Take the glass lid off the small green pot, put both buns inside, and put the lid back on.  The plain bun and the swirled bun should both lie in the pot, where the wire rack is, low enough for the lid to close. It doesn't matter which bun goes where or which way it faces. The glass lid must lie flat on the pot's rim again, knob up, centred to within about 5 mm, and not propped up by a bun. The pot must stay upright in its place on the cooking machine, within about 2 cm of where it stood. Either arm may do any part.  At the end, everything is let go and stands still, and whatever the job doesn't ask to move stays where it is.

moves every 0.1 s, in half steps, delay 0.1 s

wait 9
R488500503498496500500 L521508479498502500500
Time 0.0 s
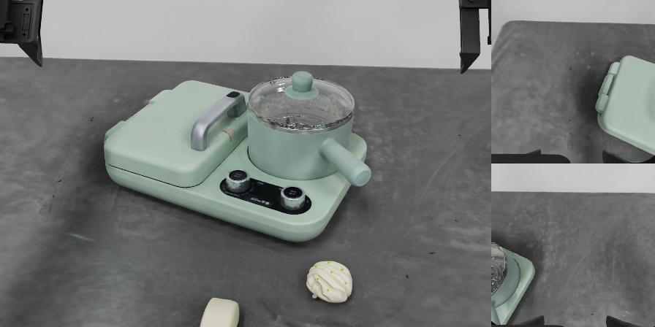C534 R577580418505568573600498494074 L426580425504570571600499495073

R476500506496494500500 L539516457494502500500
R476500506496494500500 L537518455494502500500
R468508506492492501500 L536538445488498501500
R464518504488490499500 L540556439482496503500
R457520509486488499500 L549564427478498503500
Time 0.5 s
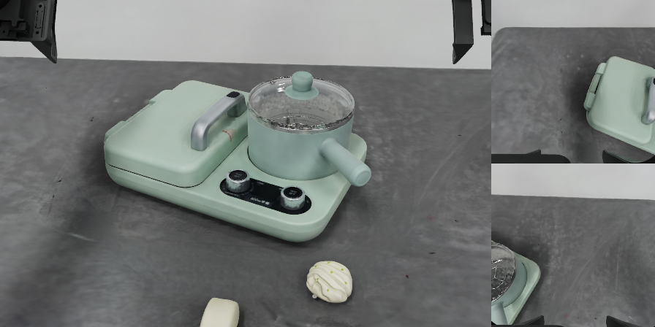C534 R572577419501567574600498500074 L436578418508569572600499490073

R468522506488492499500 L530552446484496503500
R468520508488494499500 L527548448486494503500
R464520506488492499500 L534550442484494505500
R455518511486490499500 L545556429482496505500
R466520506488494499500 L528548446486494505500
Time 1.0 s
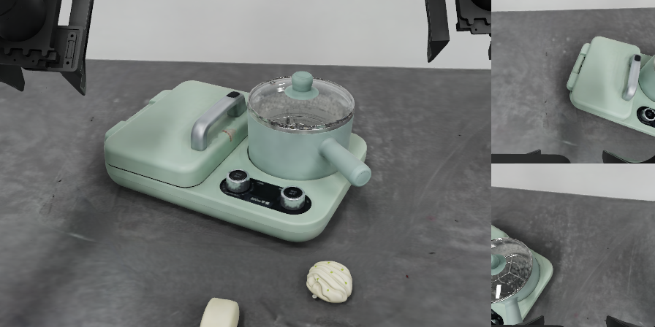C534 R565577420496569572600498507074 L445582407510572569599499486073

R466520508488494499500 L525548448486490505500
R464520506488492497500 L530550444486492507500
R457520511486490497500 L542554433484494507500
R466522506488494497500 L525548450488492507500
R468522508488494497500 L523548452488490505500
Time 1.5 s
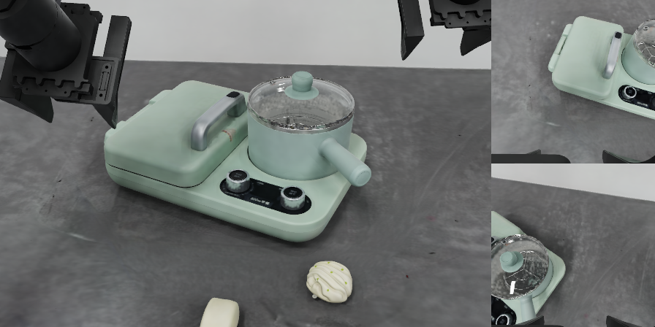C534 R557577422491572569599498515074 L456586395511576564599499483073

R464520506486492497500 L526552446488492507500
R457520511486490497500 L538558435487494509500
R464522508488492497500 L525552452489492509500
R464522506488492497500 L523556456489490509500
R462522507486492497500 L527560450489492511500
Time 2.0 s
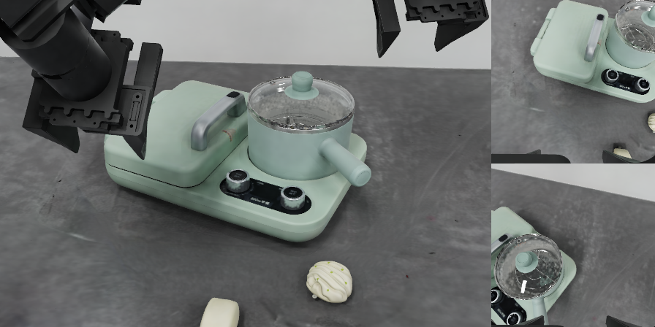C534 R551576424487574566598498521074 L464589386513578562598498482073

R455522509486490497500 L538568439487494513500
R464524506488492497500 L523560454489492511500
R464524506488492497500 L521560456489492511500
R460522505486492497500 L525562452491494511500
R453522509486488497500 L534570442489496513500
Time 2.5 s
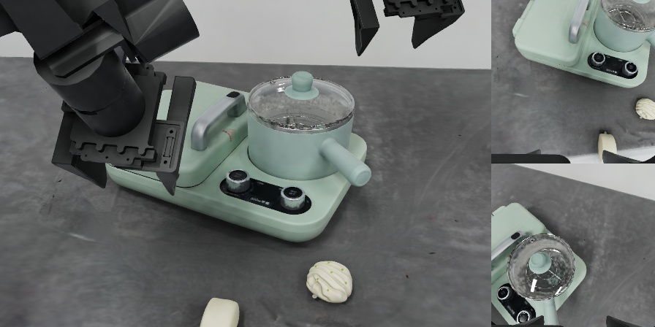C534 R543576425483576563596498527074 L475595375513581558598497481073

R462524507488492497500 L519562455491494513500
R462526507486492497500 L517562457491494513500
R458524505486490497500 L521564452493496513500
R450524507486488499500 L528570446491498515500
R460526505488490497500 L519560459493496513500
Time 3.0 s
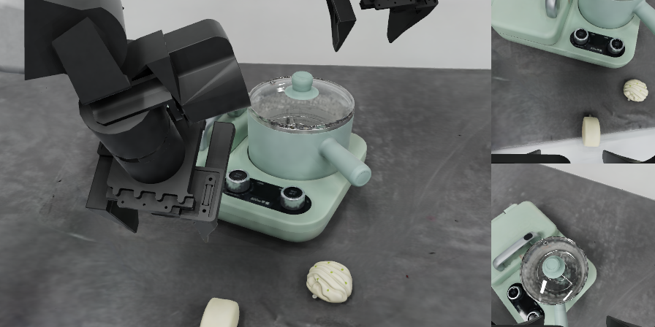C534 R536575427481578559594498533074 L483603365512584553598499479073

R466526502488490497500 L516554465495494508500
R468526502488492497500 L516546469494496506500
R468526502488492499500 L514546469495498508500
R470528500488492499500 L510544473495498508500
R474528498486492499500 L508538475497498508500
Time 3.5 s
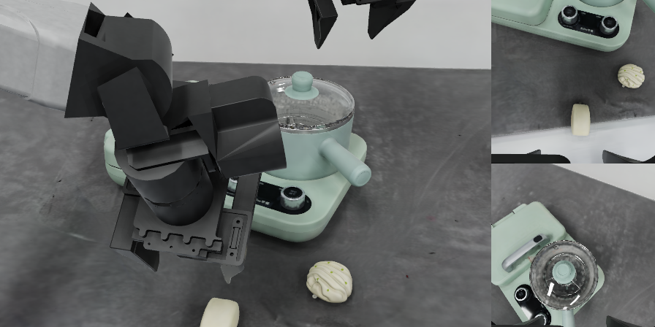C534 R531575429479579557593498537074 L488609359511585551598500480073

R476528498488492497500 L507534480497498508500
R476528500488492499500 L505532482497500508500
R478528497488492497500 L507528483496500506500
R480530497488492497500 L507526482496500506500
R478530497488492497500 L507528482494500506500
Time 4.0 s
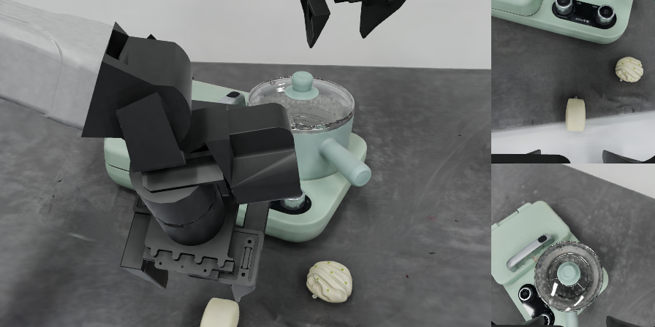C534 R529575429478580555592499539074 L490612357510586551598501480073

R482530497490494497500 L507524483496500506500
R484528497490494497500 L503520488496500504500
R488528497490494497500 L501516490
R488528497490496499500 L501514492
R488530497490496497500 L499516492496500504500
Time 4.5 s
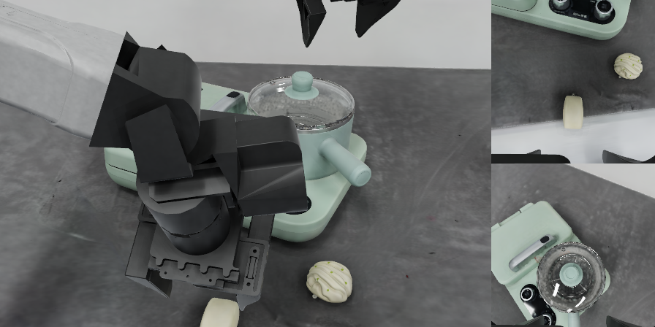C534 R528575429477580555592499539074 L490613356510586550598501480073

R488530497490496497500 L499516492496500504500
R490528497490496499500 L499514492
R494516498494496500500 L498510494
R498506498 L498506496
L498504498
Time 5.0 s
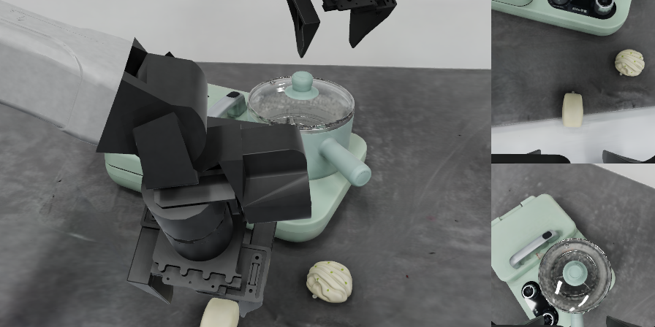C534 R527578429477583551591501541074 L491614355509587549598502480073

L498502500
R504502498
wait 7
R493520520500502498495 L504518526500500502495
R485540541500502498495 L507534550500502502495
R485542543 L501534546
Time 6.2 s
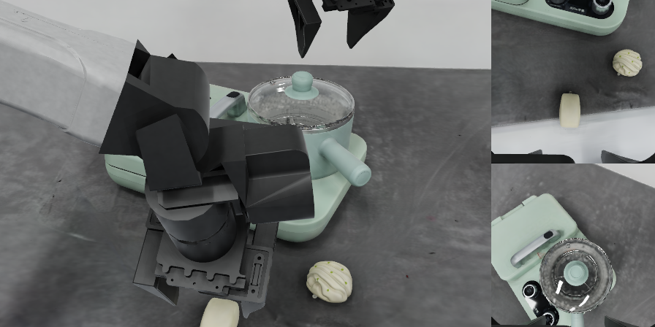C534 R526579430476583551591501542067 L495615357512586549598497481066

R481554551498502498496 L483548545501506512500
R480548553502502500495 L487554543499508510500
R480540553 L485552541499506510500
R485538541 L478554528499506512500
R488532533 L481554515499506510500
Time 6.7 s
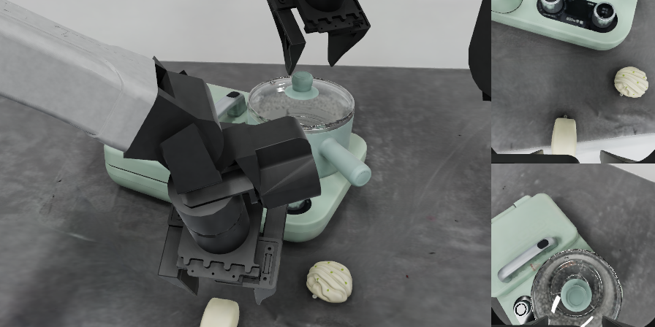C534 R522590438477584549591501542064 L496623366512586549598498480067

R492528529 L481552509499506510500
R495528518 L478538507499504510500
R497536514498500498492 L478532507499504510500
R497536512498500498492 L482530507498502506500
R497536512 L482532507498502506500
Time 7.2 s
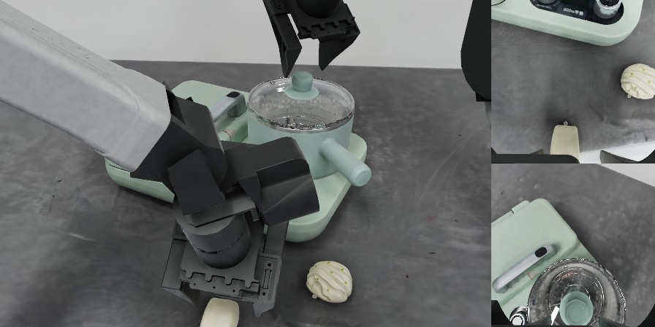C534 R521592441476582551591501542055 L496629367512586549598499479067

R497534512 L478534505499502508500
R497532512 L480532505499502508500
R497532510 L480530505499502508500
R497532510 L480528505499500508500
R497528508 L480522503498500506500
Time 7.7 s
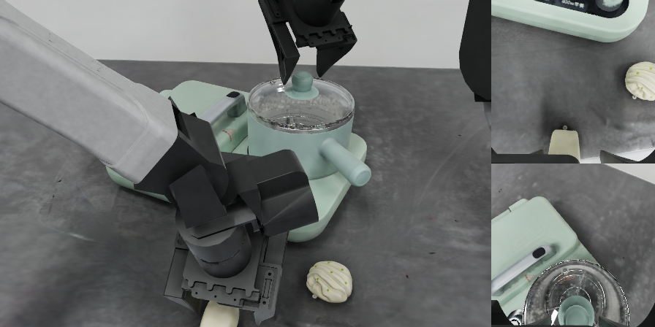C534 R520595442476582551591500542055 L496633368511587549598500478067

R499522508 L480518503500500506500
R499520508 L482514503
R499518508 L482512503
R497518508 L482512503
R497518508 L482512503
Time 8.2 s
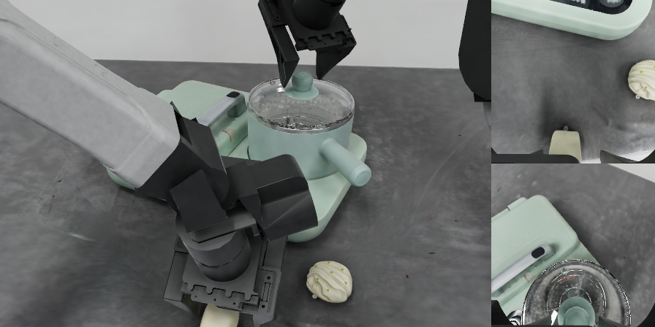C534 R520596443476582551591500542055 L495634368511587548598500478067

R498516506 L486510503
R500510504 L492504505
L496502504
L496500502
L498500502
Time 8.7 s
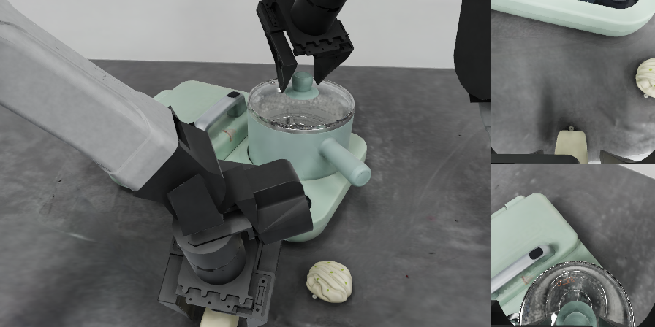C534 R520599443476583550591500542055 L494635368509587548598502478067

hold
hold
hold
R500500500500502500460 L500500502500500500495
R500500500500502500460 L500500502500500500495
R502500500500502500460 L500500500500500500490
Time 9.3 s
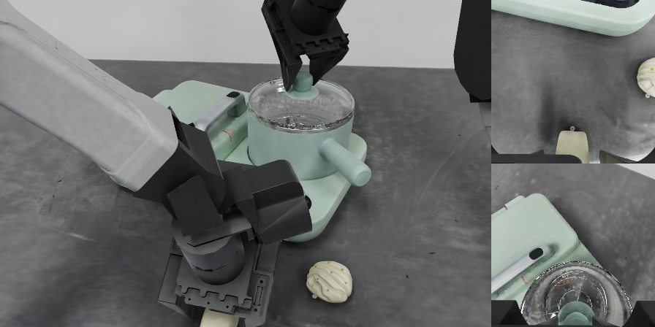C534 R520598443476583550591500542034 L493635368509587548598502478062

R500500500500500500474 L500500500500500500490
R500500500500500500474 L500500500500500500495
R500500500500500500474 L500500500500500500490
L500500500500500500490
L500500500500500500490
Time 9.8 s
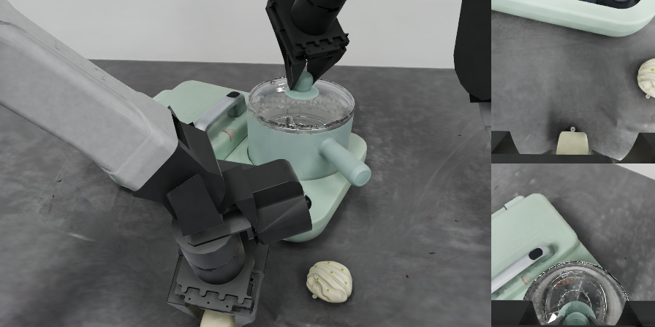C534 R520598443476583551591500542027 L493635368509587548598502478033

L500500500500500500490
L500500500500500500490
L500500500500500500490
L500500500500500500490
L500500500500500500490
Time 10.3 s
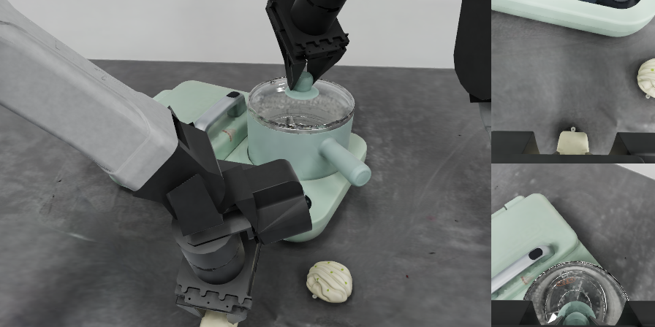C534 R520598443476583551591500542027 L493635368509587548598502478025

L500500500500500500495
L500500500500500500495
R500490500 L500470500500506500495
R500480500 L502440500502510498505
R500478502 L506438500502510496500
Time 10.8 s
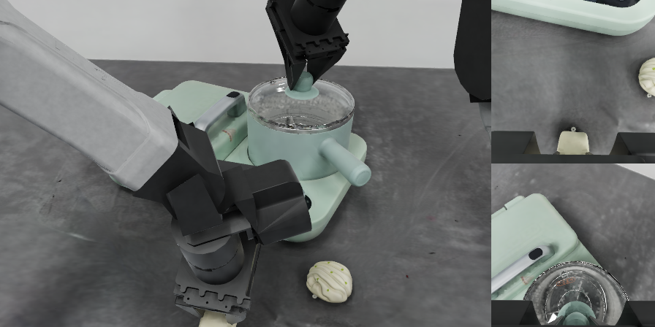C534 R520599443476583550591500542027 L490635368505588548597507476024

R498466502 L527412512503512488500
R498454504 L538394522505514484500
R498444504 L538386526505516484500
R524424502506500502490 L545382547505520484500
R548408501508500503490 L549384567503522486500
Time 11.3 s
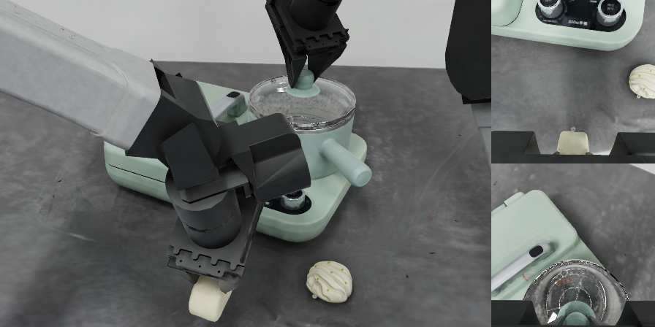C534 R521596441478586546591500542027 L493621372510587549595506470024

R571418509512500505490 L547398577503524486500
R585432514515500507490 L545414571503526490500
R588438502514498505490 L538434560500528494500
R584438490514494505490 L540442557500528496500
R579432489517492507490 L538444560500526498500
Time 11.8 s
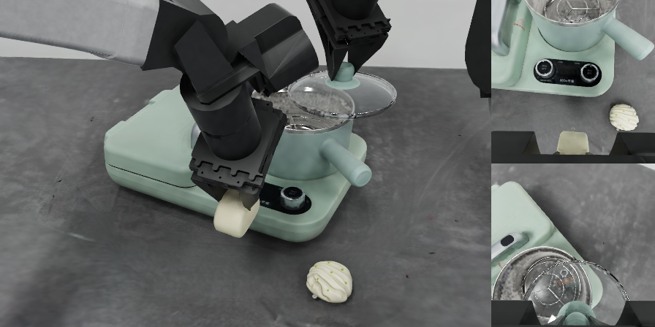C534 R538595443481588544592501539027 L500607389519584550592502461024

R577430489518492507490 L538442560500524496500
R578432491518492507490 L538444564500524494500
R576436491518492505490 L539448568500524494500
R571440489518492505490 L539454568500524494500
R557442490516492505490 L539462570502526494500
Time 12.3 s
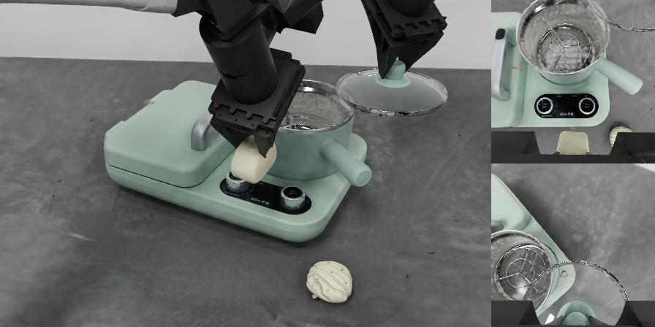C534 R554593442480587545592502538027 L505600403524584549588502453024

R545440491516492505490 L537468572502526494500
R536440492516492505490 L535472572502526494500
R531440490516492503490 L533478574502524494500
R531440488516494503490 L533480572502524494500
R529440486516494503490 L533482568502524494500
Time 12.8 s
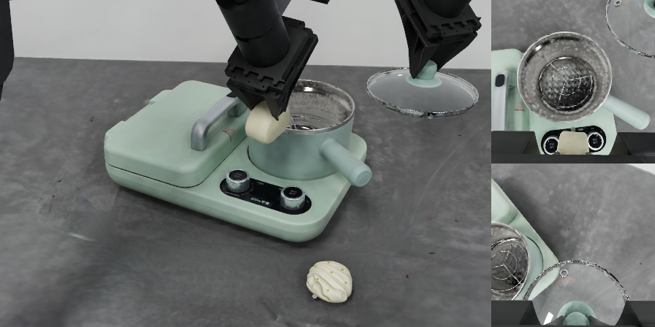C534 R564593442478587545592502539027 L509597420530583547583502444024

R519440485514494503490 L529482546500520494500
R509442485514494503490 L527482536500518494500
R499442488514496503490 L526480532502516494500
R497442490516496503490 L526478534501514492500
R499442490514496501490 L520482529501512492500
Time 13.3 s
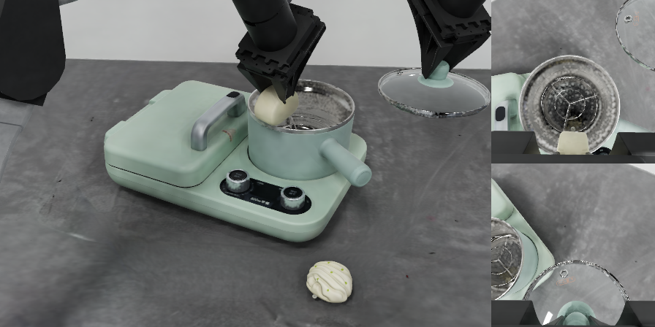C534 R567593442477586545591503540027 L513597431534583544578502437024

R499442490514498501490 L518484525502512494500
R499446492514498501490 L517484519502510494500
R500458500512500501490 L519482517502510494500
R500476502508500501490 L517482515500508494500
R500492506 L515482517500508494500
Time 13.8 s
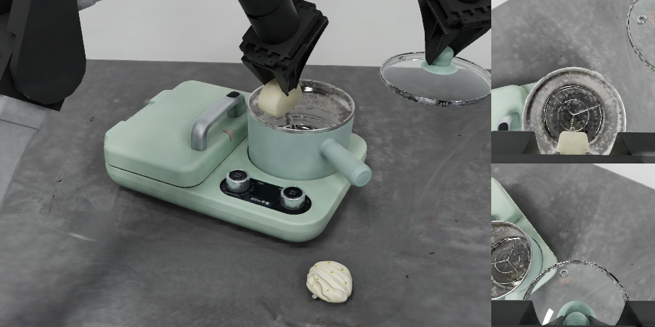C534 R567587440476584549591501542027 L514597436536583544575502434024

R502498506 L515484517500506494500
R500498506 L513486509502506494500
R500498506 L512486503502506494500
R500498506 L512486499500504494500
R500500506 L512486497500504494500
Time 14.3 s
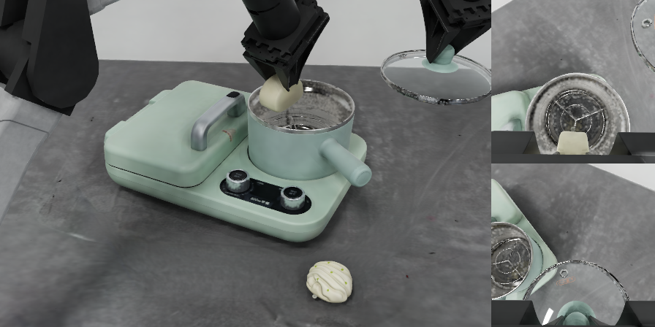C534 R567586440476583550591501542027 L515597438536583543574502433024

R500502504 L512486499500504494500
L512486499500504494500
L510488499500502494500
L506492498
L502498498
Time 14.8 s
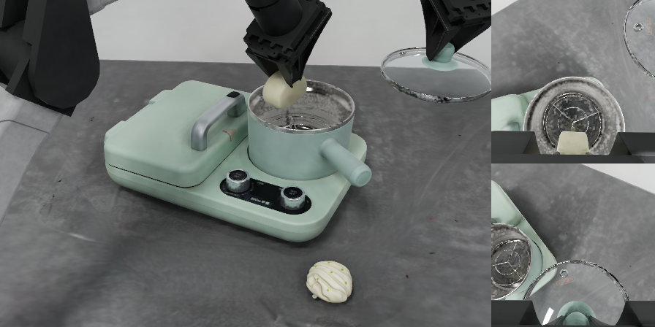C534 R567586440476583551591501542027 L516596438539582542573501432024

hold
hold
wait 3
L502524504496500504500
L506550506492500507500
L506574506489500511500
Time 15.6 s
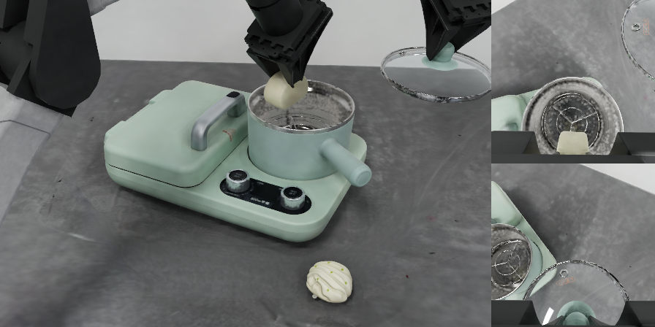C534 R567586440476583551591501542027 L517597438539582542573500431024

L502588502485500515500
L500572500487500511500
L500552500492500507500
L500530500
L500528500
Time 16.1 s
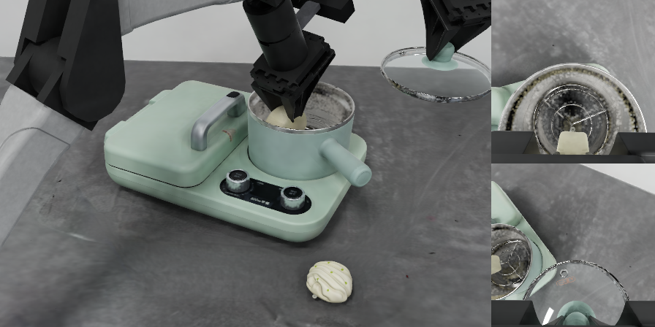C534 R567586440476583551591501542027 L517610439533587536573500431024

L493532492496500504523
L491526489494500504523
L493514492496500504514
L493512492
L494512494
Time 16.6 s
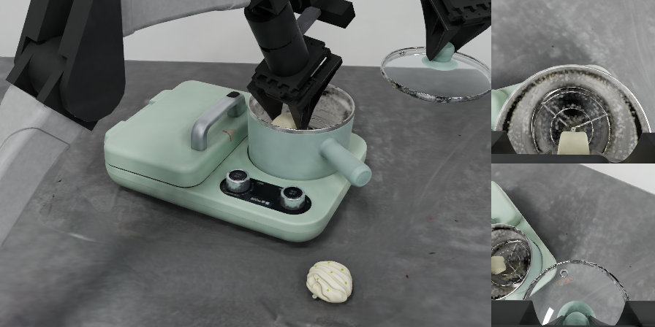C534 R567586440476583551591501542027 L518612439534587536573500431047

L494512494
L494512494
L491482491502500500500
L491448491506500496500
L495410478511500489500
L500372470519500483500
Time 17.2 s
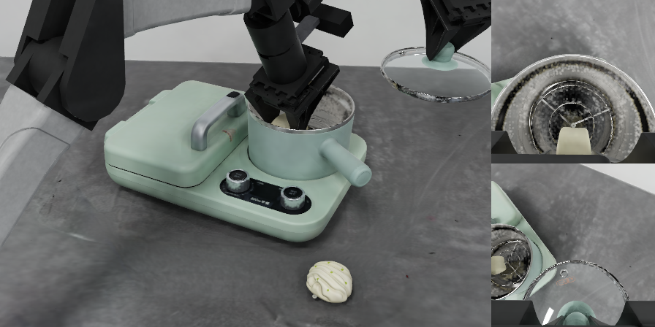C534 R567586440476583551591501542027 L516615437531589533573500431047

L510376445519500483514
L521400428517498485514
L528436414511500491507
L526468410508498493509
L518480415508496495511
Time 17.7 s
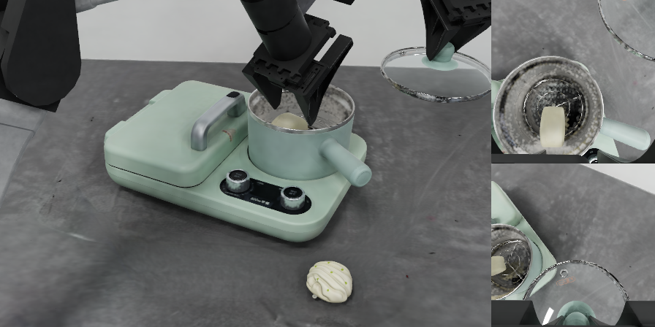C534 R567586440476583551591501542027 L519601426538584538571500430063

L511478419508492495506
L509476421509492491500
L507480423511492489500
L503486424509492491500
L501496426510492493500
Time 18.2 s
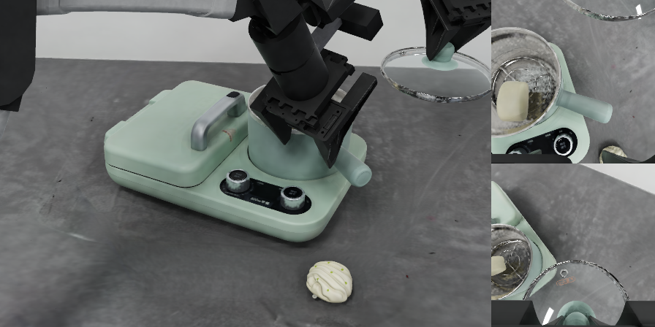C534 R567586440476583551591501542027 L521605408539584539571500429072

L499504428509494491500
L497508430509494491500
L495510432507492491500
L498510434507492491500
L500508438507492491500
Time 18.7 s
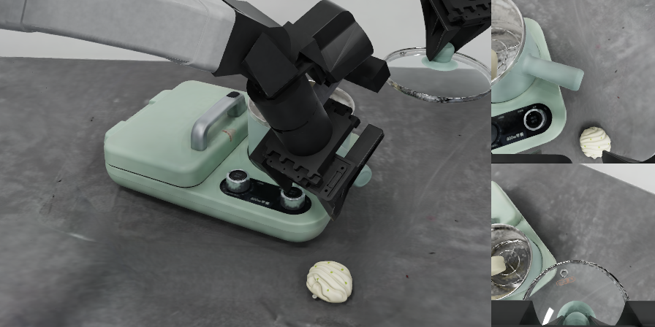C534 R567586440476583551591501542027 L521614391540582541571501429072

L499496458507494491500
L502490466507494491500
L502486472509494489500
L502486472509494489500
L502486472507496491500
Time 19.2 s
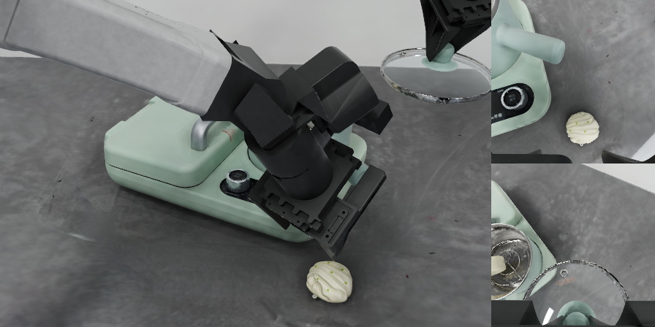C534 R567586440476583551591501542027 L521619382540581543571502430072

L503484480505494492500
L503480484505494490500
L505478486507496489500
L505478486507496491500
L505478486505498492500
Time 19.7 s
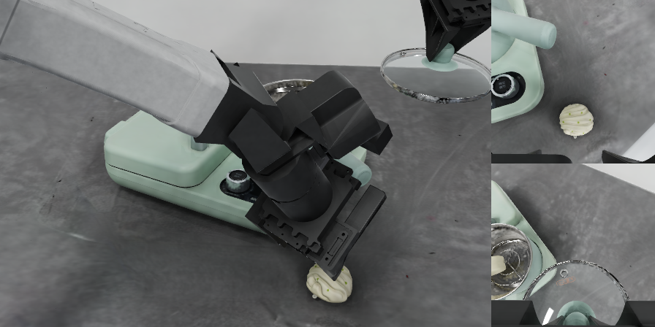C534 R567586440476583551591501542027 L520621378539581544572502431072

L505478486505498492500
L503478492505498492500
L506474496505498490500
L506472498505498490500
L504470498505498492500
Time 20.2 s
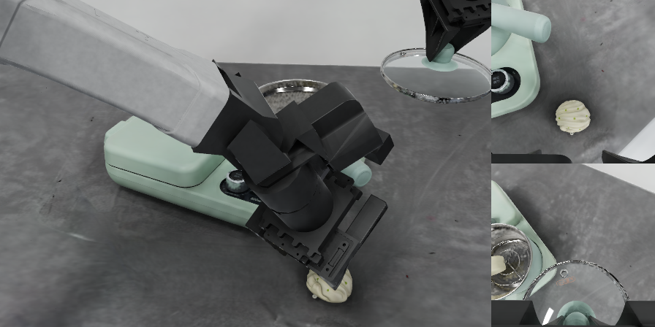C534 R567586440476583551591501542027 L520623376539581544572503431072

L506470498505498492500
L506470500505498492500
L504474500503498492500
L502486500
hold
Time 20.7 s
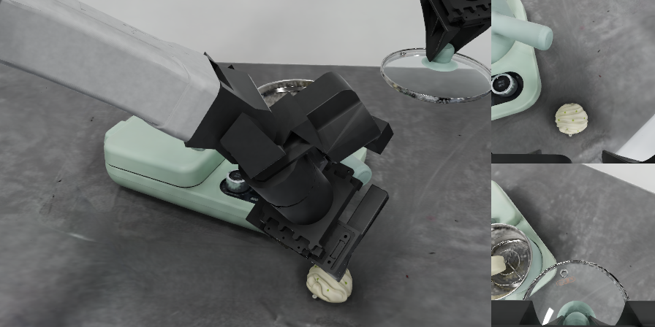C534 R567586440476583551591501542027 L521618376542578546573501431072

hold
hold
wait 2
L515518519
L530534536
L535558544
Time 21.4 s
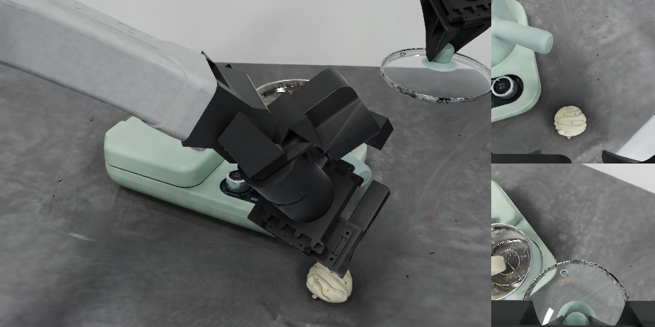C534 R567586440476583551591501542027 L523619377545576547573499432072

L531570546499502508500
L526548534498504506500
L528536522
L529528518500506498500
L525534516
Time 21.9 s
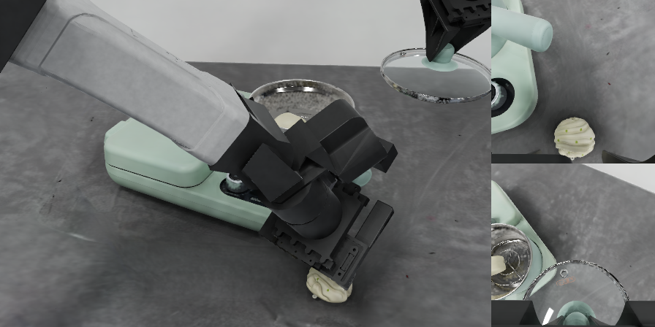C534 R567586440476583551591501542027 L526629382542577548574501433072

L515532513498504502500
L511534511496504504500
L507534510496504504500
L507538510496504504500
L505540510496504506500
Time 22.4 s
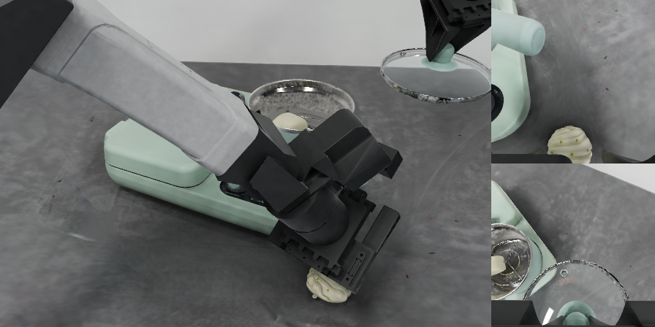C534 R567586440476583551591501542027 L528632383544576548574500433072

L501544508497504508500
L499544508497504508500
L499540508496504506500
L496534506496504506500
L494532504497504508500
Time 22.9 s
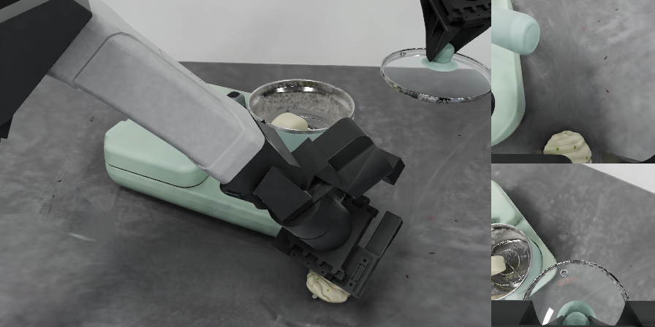C534 R567586440476583551591501542027 L529634384544575548574500433072

L492534505497504508500
L492534505497504508500
L490534505495504508500
L490528503497504508500
L496514500498502504500
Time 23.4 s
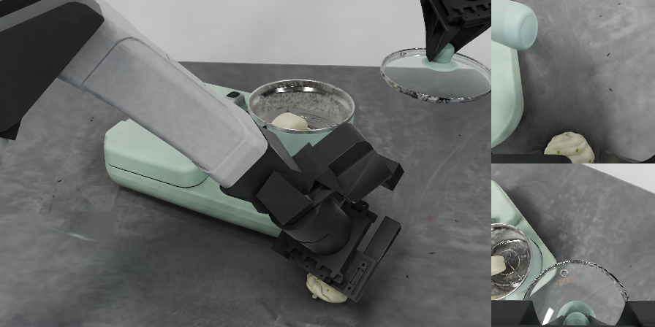C534 R567586440476583551591501542027 L529637385543577547573501432072

L500504498
hold
hold
L500500498500500500495
L500500500500500500495
L500500500500500500490
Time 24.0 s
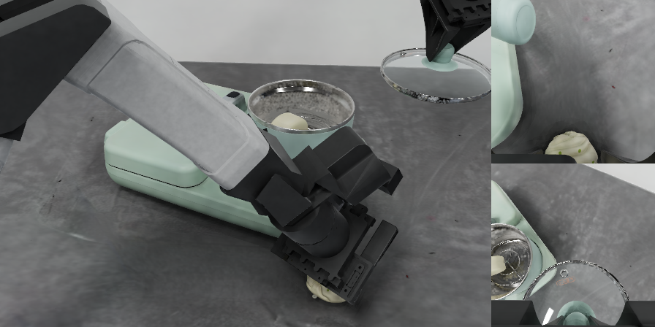C534 R567586440476583551591501542027 L528638385543578546573501431065

L500500500500500500490
L500500498500500500490
L500500500500500500490
L500500500500500500495
L500500500500500500490
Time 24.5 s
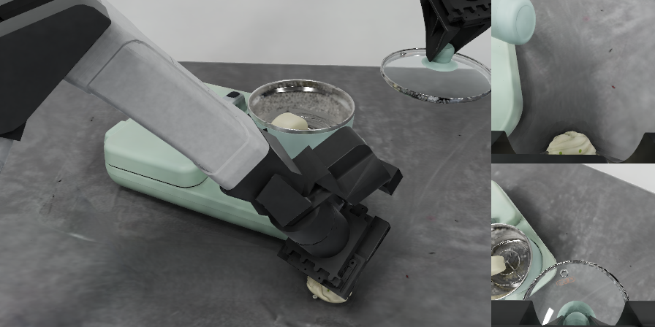C534 R567586440476583551591501542027 L528638385543578546573501431048

L500500500500500500495
L500500500500500500495
L500468500500500500495
L500436500500500500505
L505392508
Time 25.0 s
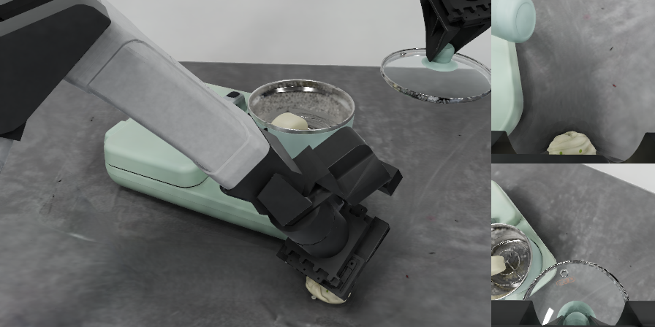C534 R567586440476583551591501542027 L527638384540579546573502431048

L515352519503500490500
L536358526507500480500
L541342545508500473500
L524344557507500480500
L515340573507500483500
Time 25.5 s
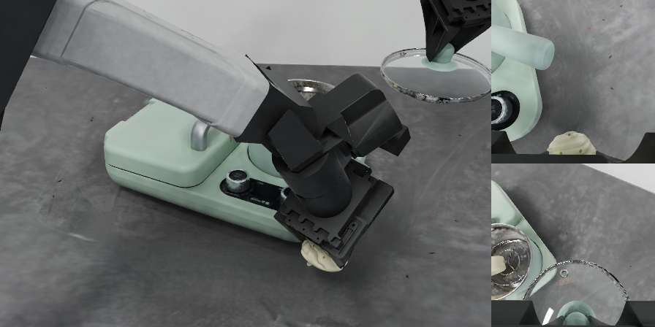C534 R567586440476583551591501542027 L525622387535583543573505431048

L518366559509500479500
L520362561509502479500
L503376572507504485500
L502374596507504483500
L495408609507502485500
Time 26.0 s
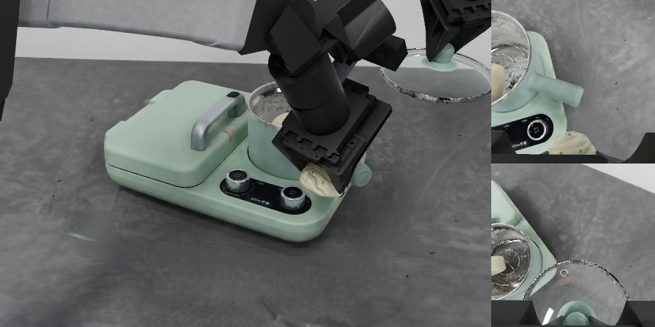C534 R567586440476583551591501542027 L525601401539581545574502432048

L489450601505504492500
L490482585502506498500
L489490577500508498500
L491482581502506496500
L491474581504506494500
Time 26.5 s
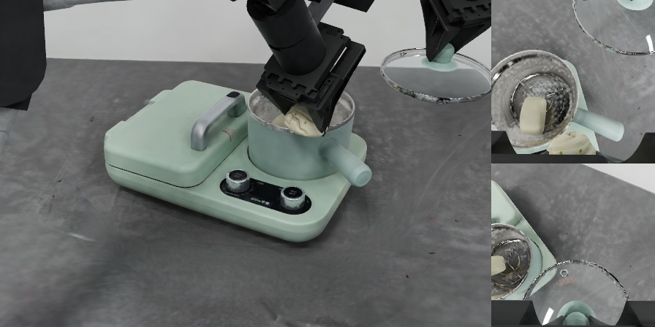C534 R567586440476583551591501542027 L521599419539580545574501433048

L496472560506506494500
L499474548506506494500
L501476542506504494500
L503476542506504494500
L499478540504502496500
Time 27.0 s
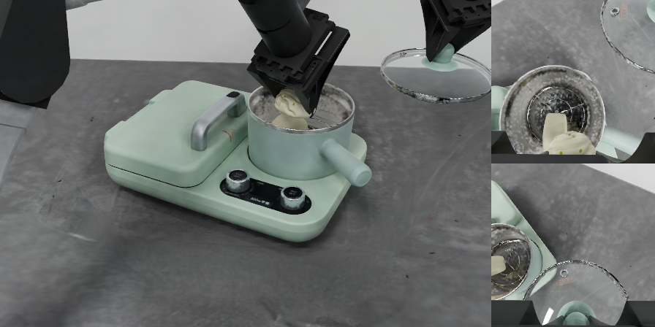C534 R567586440476583551591501542027 L519599431541580544573500432048

L496476536504502496500
L500476532506502494500
L502474528506502494500
L502476528506502494500
L502476528506500494500
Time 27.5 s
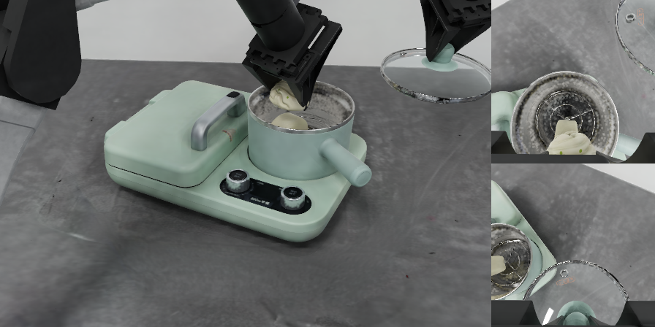C534 R567586440476583551591501542027 L517599435541580544573500431048

L500478526506500496500
L501476522506500496500
L503476516506500496500
L505476512506500496500
L505476512504500496500
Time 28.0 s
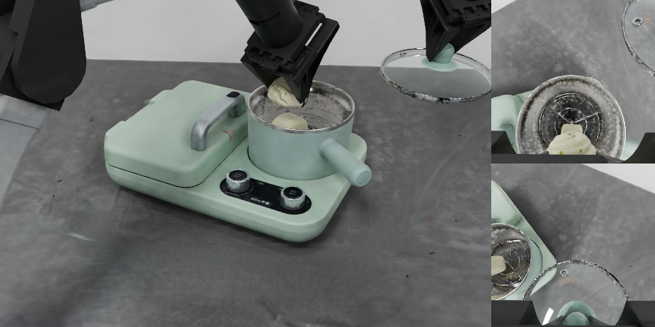C534 R567586440476583551591501542027 L517599437541580544573500431048

L505476512504500496500
L505476512506500494500
L503480510506500496500
L500486506
L502486504
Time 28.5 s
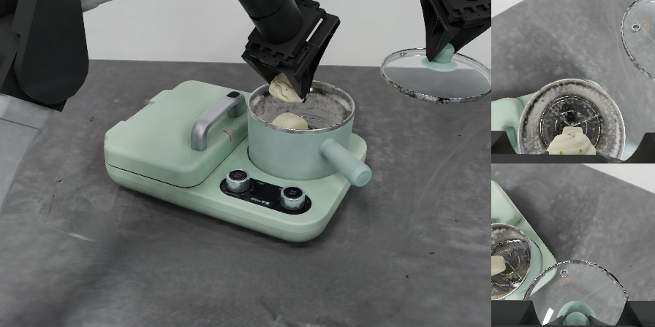C534 R567586440476583551591501542027 L517598438542579544573500431048

L502488504
L502488504
L500494502
L500494500
hold
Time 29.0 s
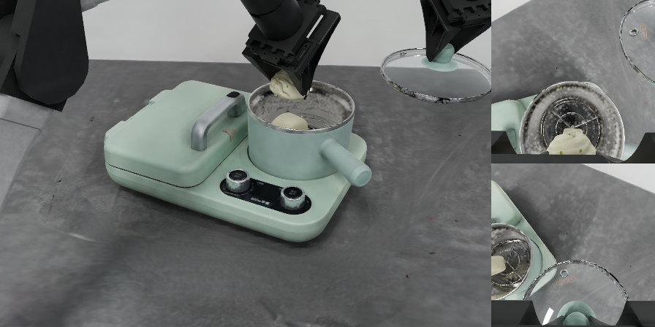C534 R567586440476583551591501542027 L518597439542579545572500431048

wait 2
L517510519504498496500
L537522540507498491500
L530526534506500494500
L532554534502500498500
L537570540502500498500
L534566536
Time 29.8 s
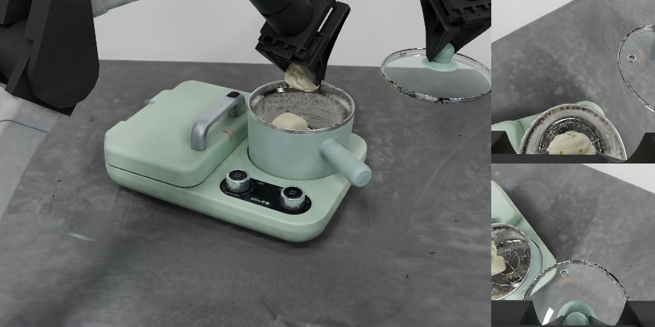C534 R567586440476583551591501542027 L525597447549570552573500431048

L519580521489500509500
L513584511483500515500
L507576508485500513500
L504572504487500511500
L500562498491500509500
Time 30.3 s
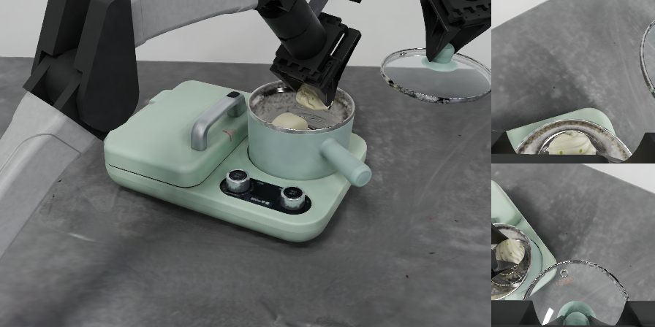C534 R567586440476583551591501542027 L528609450544576547573500431048

L500552498494500504500
L498542496494500504516
L491546489491500509516
L491538489490500507510
L491538489492500507500
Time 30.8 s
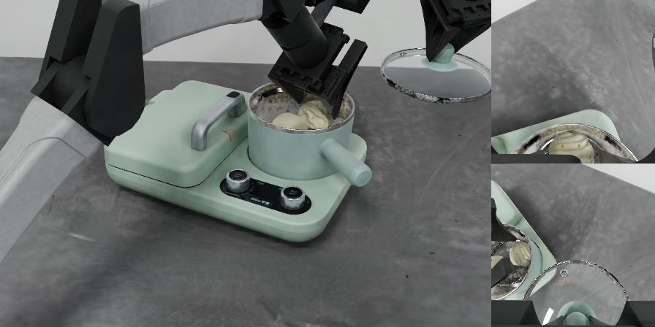C534 R567586440476583551591501542027 L529611451545575548573500431065

L491538489492500507500
L491538489490500507500
L493526490494500504500
L487490485
L478462475
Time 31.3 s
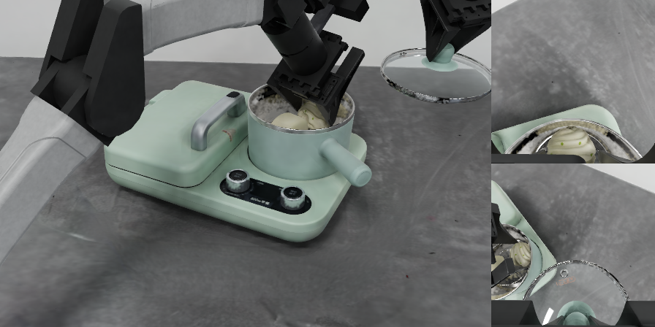C534 R567586440476583551591501542027 L528616450543578545573500431063

L483448481
L483408481507500491500
L478388475511500489500
L480388475511500489500
L472392468511500489500
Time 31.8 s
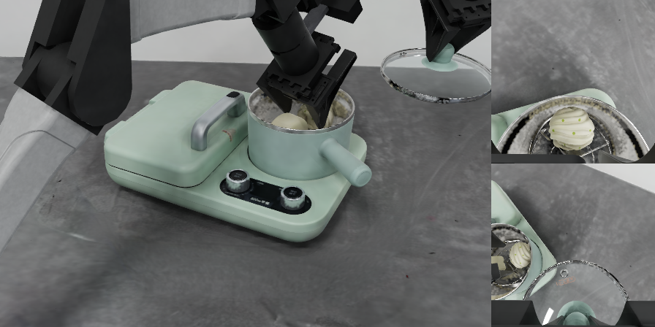C534 R567586440476583551591501542027 L523609445541580544573500431063

L459408457507500491500
L455422451506500494500
R482500503 L451428453506500494505
R462500505 L445432454508500493505
R450500507502500500490 L437436452508500493500
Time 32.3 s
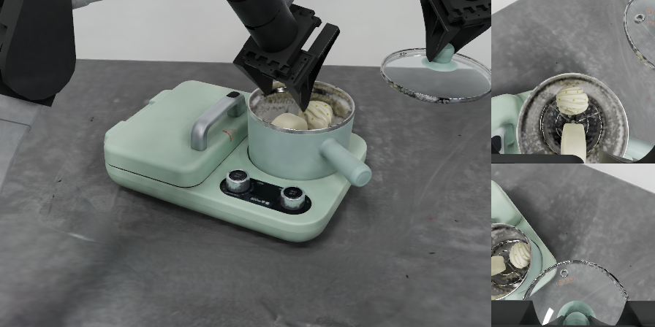C534 R567586440476583551591501541027 L513599435542579545573500431068

R428500509504498502490 L427438465508500493500
R416502510504500502490 L422440475508500493500
R414506506 L419446485508500493500
R414506504502504502490 L417450490506502494505
R416506508504504502490 L419454491506504494505
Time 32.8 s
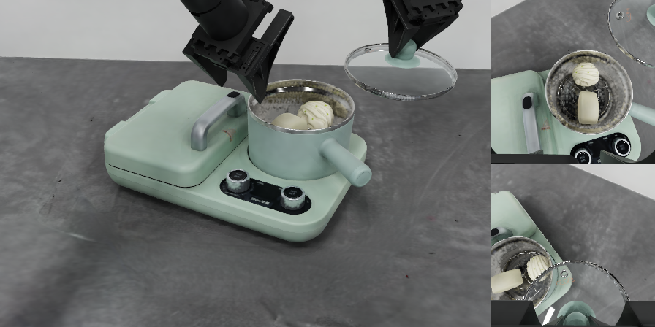C534 R551585443474580553590501543027 L496592431542578546575500433069

R420508507 L423456491506506496500
R418512506500504500490 L435462486506506496500
R416514510502506500490 L449466483506508498500
R421504515506506502490 L461472481504508498500
R447494512506506502490 L475476484504506498500
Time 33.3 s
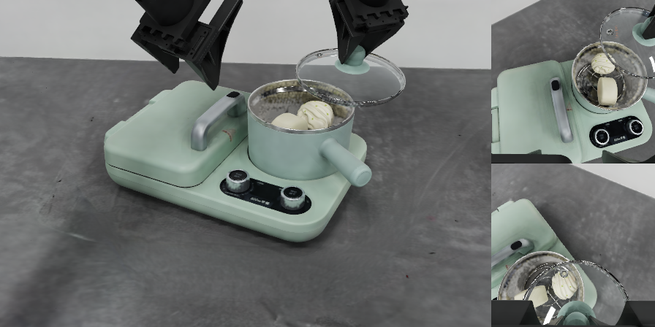C534 R536589443473580553590502544027 L484588430543577547574499433072

R457490511506506502490 L481478483504504498500
R461486515508506501490 L485480481504504498500
R457484517510502501490 L485480481
R455482515510500501490 L485480483
R461480515510500501490 L485480485
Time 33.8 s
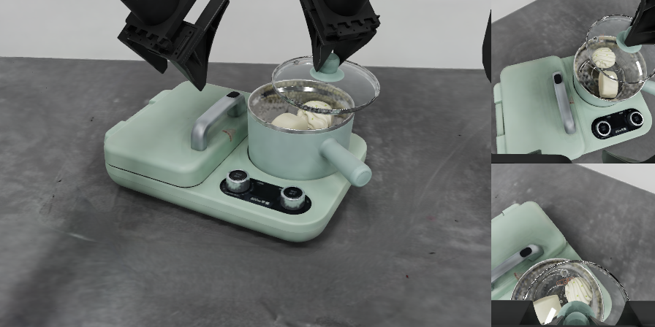C534 R527592444473580553591502542027 L480587428544577546573499432072

R467478514510502501490 L487480487
R469476514510502503490 L489480487
R469476514510502503490 L489480487
R469476514510500503490 L489482487
R471478512510500501490 L491482487
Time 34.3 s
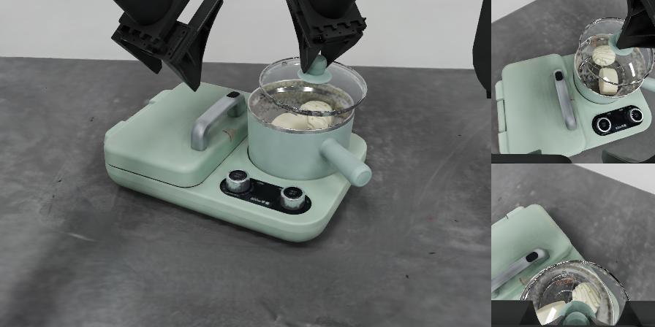C534 R524592444473580554591502542027 L478587428544577546573499432072

R475478512510500501490 L493482488
R481476511510500501490 L495482490
R485476511508500501490 L495482490
R487476509508500501490 L495482492
R485476509508500501490 L496484494
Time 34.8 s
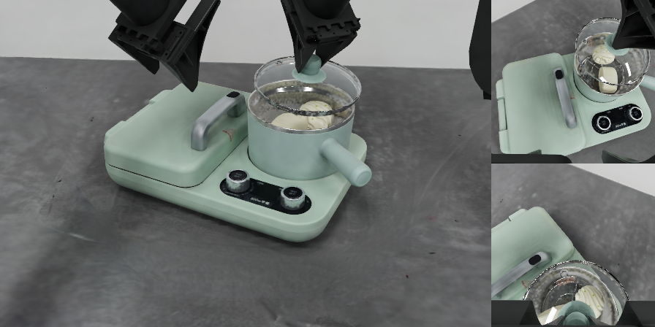C534 R523592445473579555591501542027 L478586427544577546573499432072

R487478509508500501490 L498490496
R486480507506500502490
R490488505
R496492502
hold
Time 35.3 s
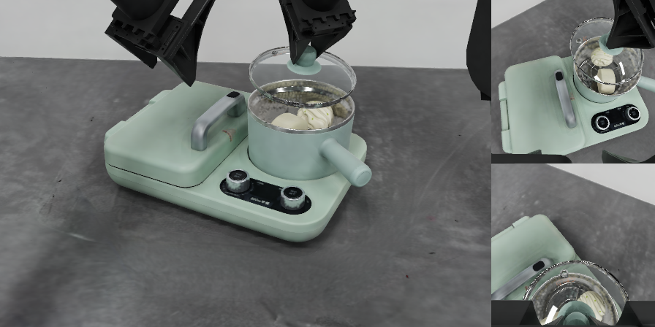C534 R521589446472577558591501542027 L477584426545576547573500431072

hold
hold
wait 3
R497514488
R494526476502500500490
R496536474
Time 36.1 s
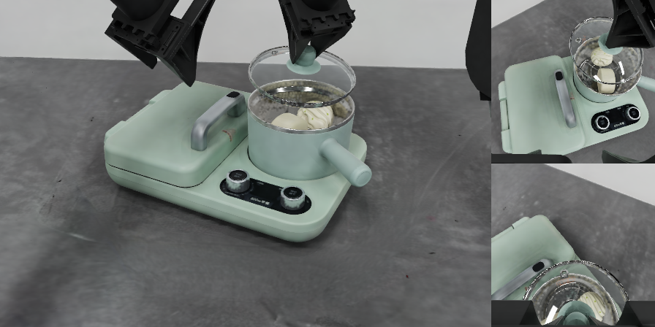C534 R520590447473576559591501542027 L477585426545576547573500431072

R506530464
R510500473
R512484475506500504490
R512486475
R512486477
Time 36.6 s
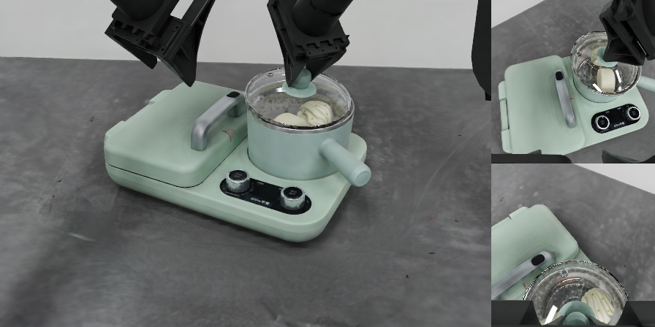C534 R520598444473578557591500542027 L477585426545576547573500431072

R509492481498500500490
R507498485492500497490
R505502488488500495490
R504508494485500493490
R502518498488500495526
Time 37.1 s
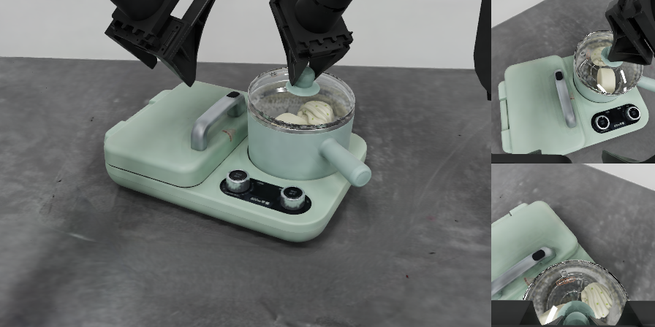C534 R520596442475580555591500542027 L477585426545576547573500431072

R500516500494500496526
R500508498496500498524
R502508496
R502514494
R503520492494500498500
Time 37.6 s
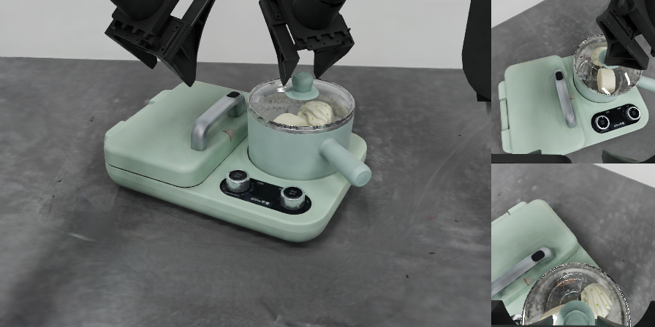C534 R520596443475581553591500542052 L477585426545576547573500431072

R504520494
R504518494
R505498486494500498506
R509476479496500498506
R512444471500500500512
R514412469508500503508
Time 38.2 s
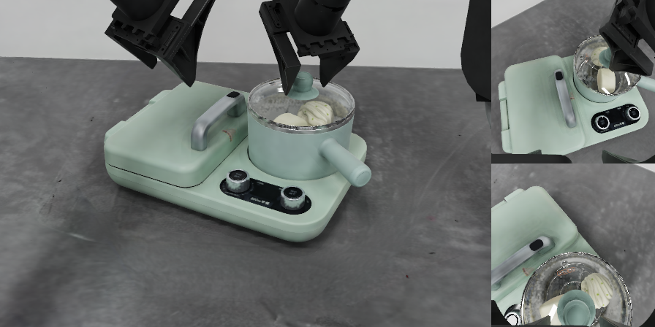C534 R522598438478586547591500541062 L477585426545576547573500431072

R517392461512500505513
R523374450517500507507
R514384467521500511505
R505408488521500511500
R502438496517500507500
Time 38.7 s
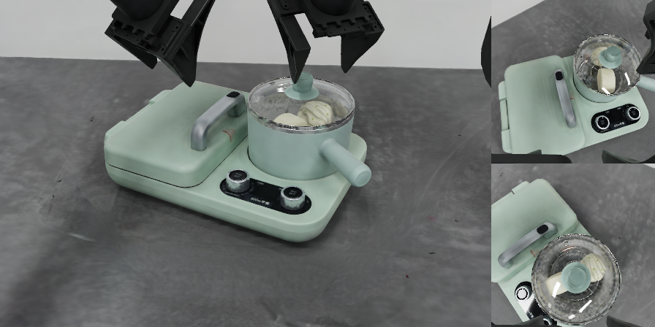C534 R525587431479586546591500541075 L477585426545576547573500431072

R502460498510500505500
R502462496510500505500
R502462496510500505500
R502464496508500505500
R502468498508500503500
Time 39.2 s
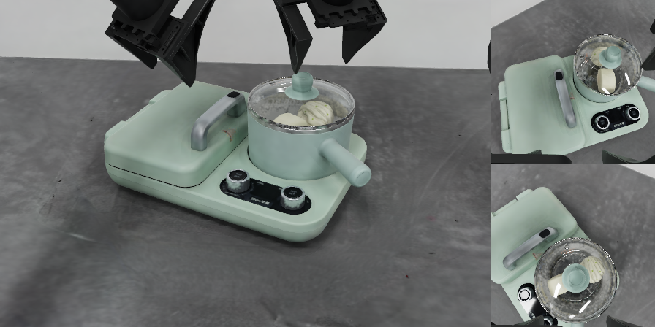C534 R525584431477584549591500541074 L477585426545576547573500431072

R500480500
R500492500
hold
hold
hold
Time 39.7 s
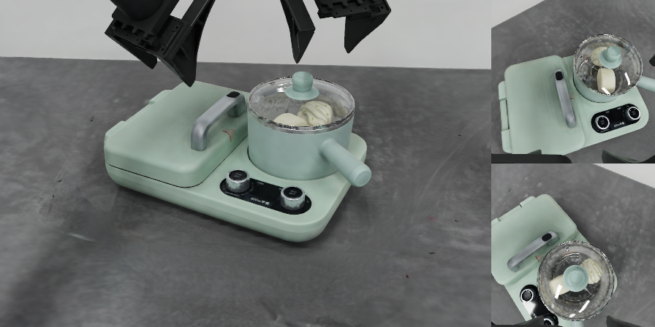C534 R526581431476583551591500541074 L477585426545576547573500431072

hold
hold
hold
hold
hold
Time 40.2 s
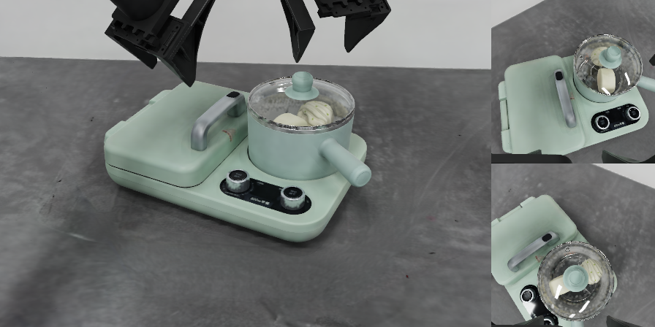C534 R526581431476582551591500541074 L477585426545576547573500431072

hold
hold
hold
hold
hold
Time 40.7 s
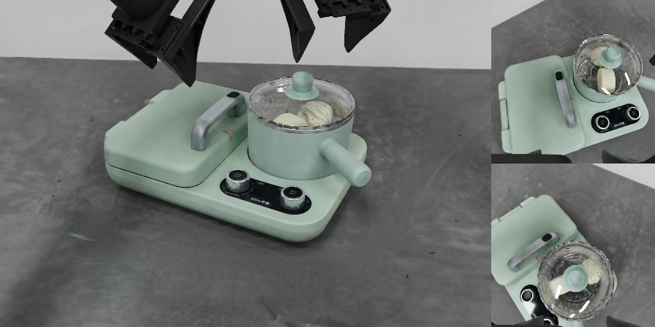C534 R526581431476582551591500541074 L477585426545576547573500431072

done
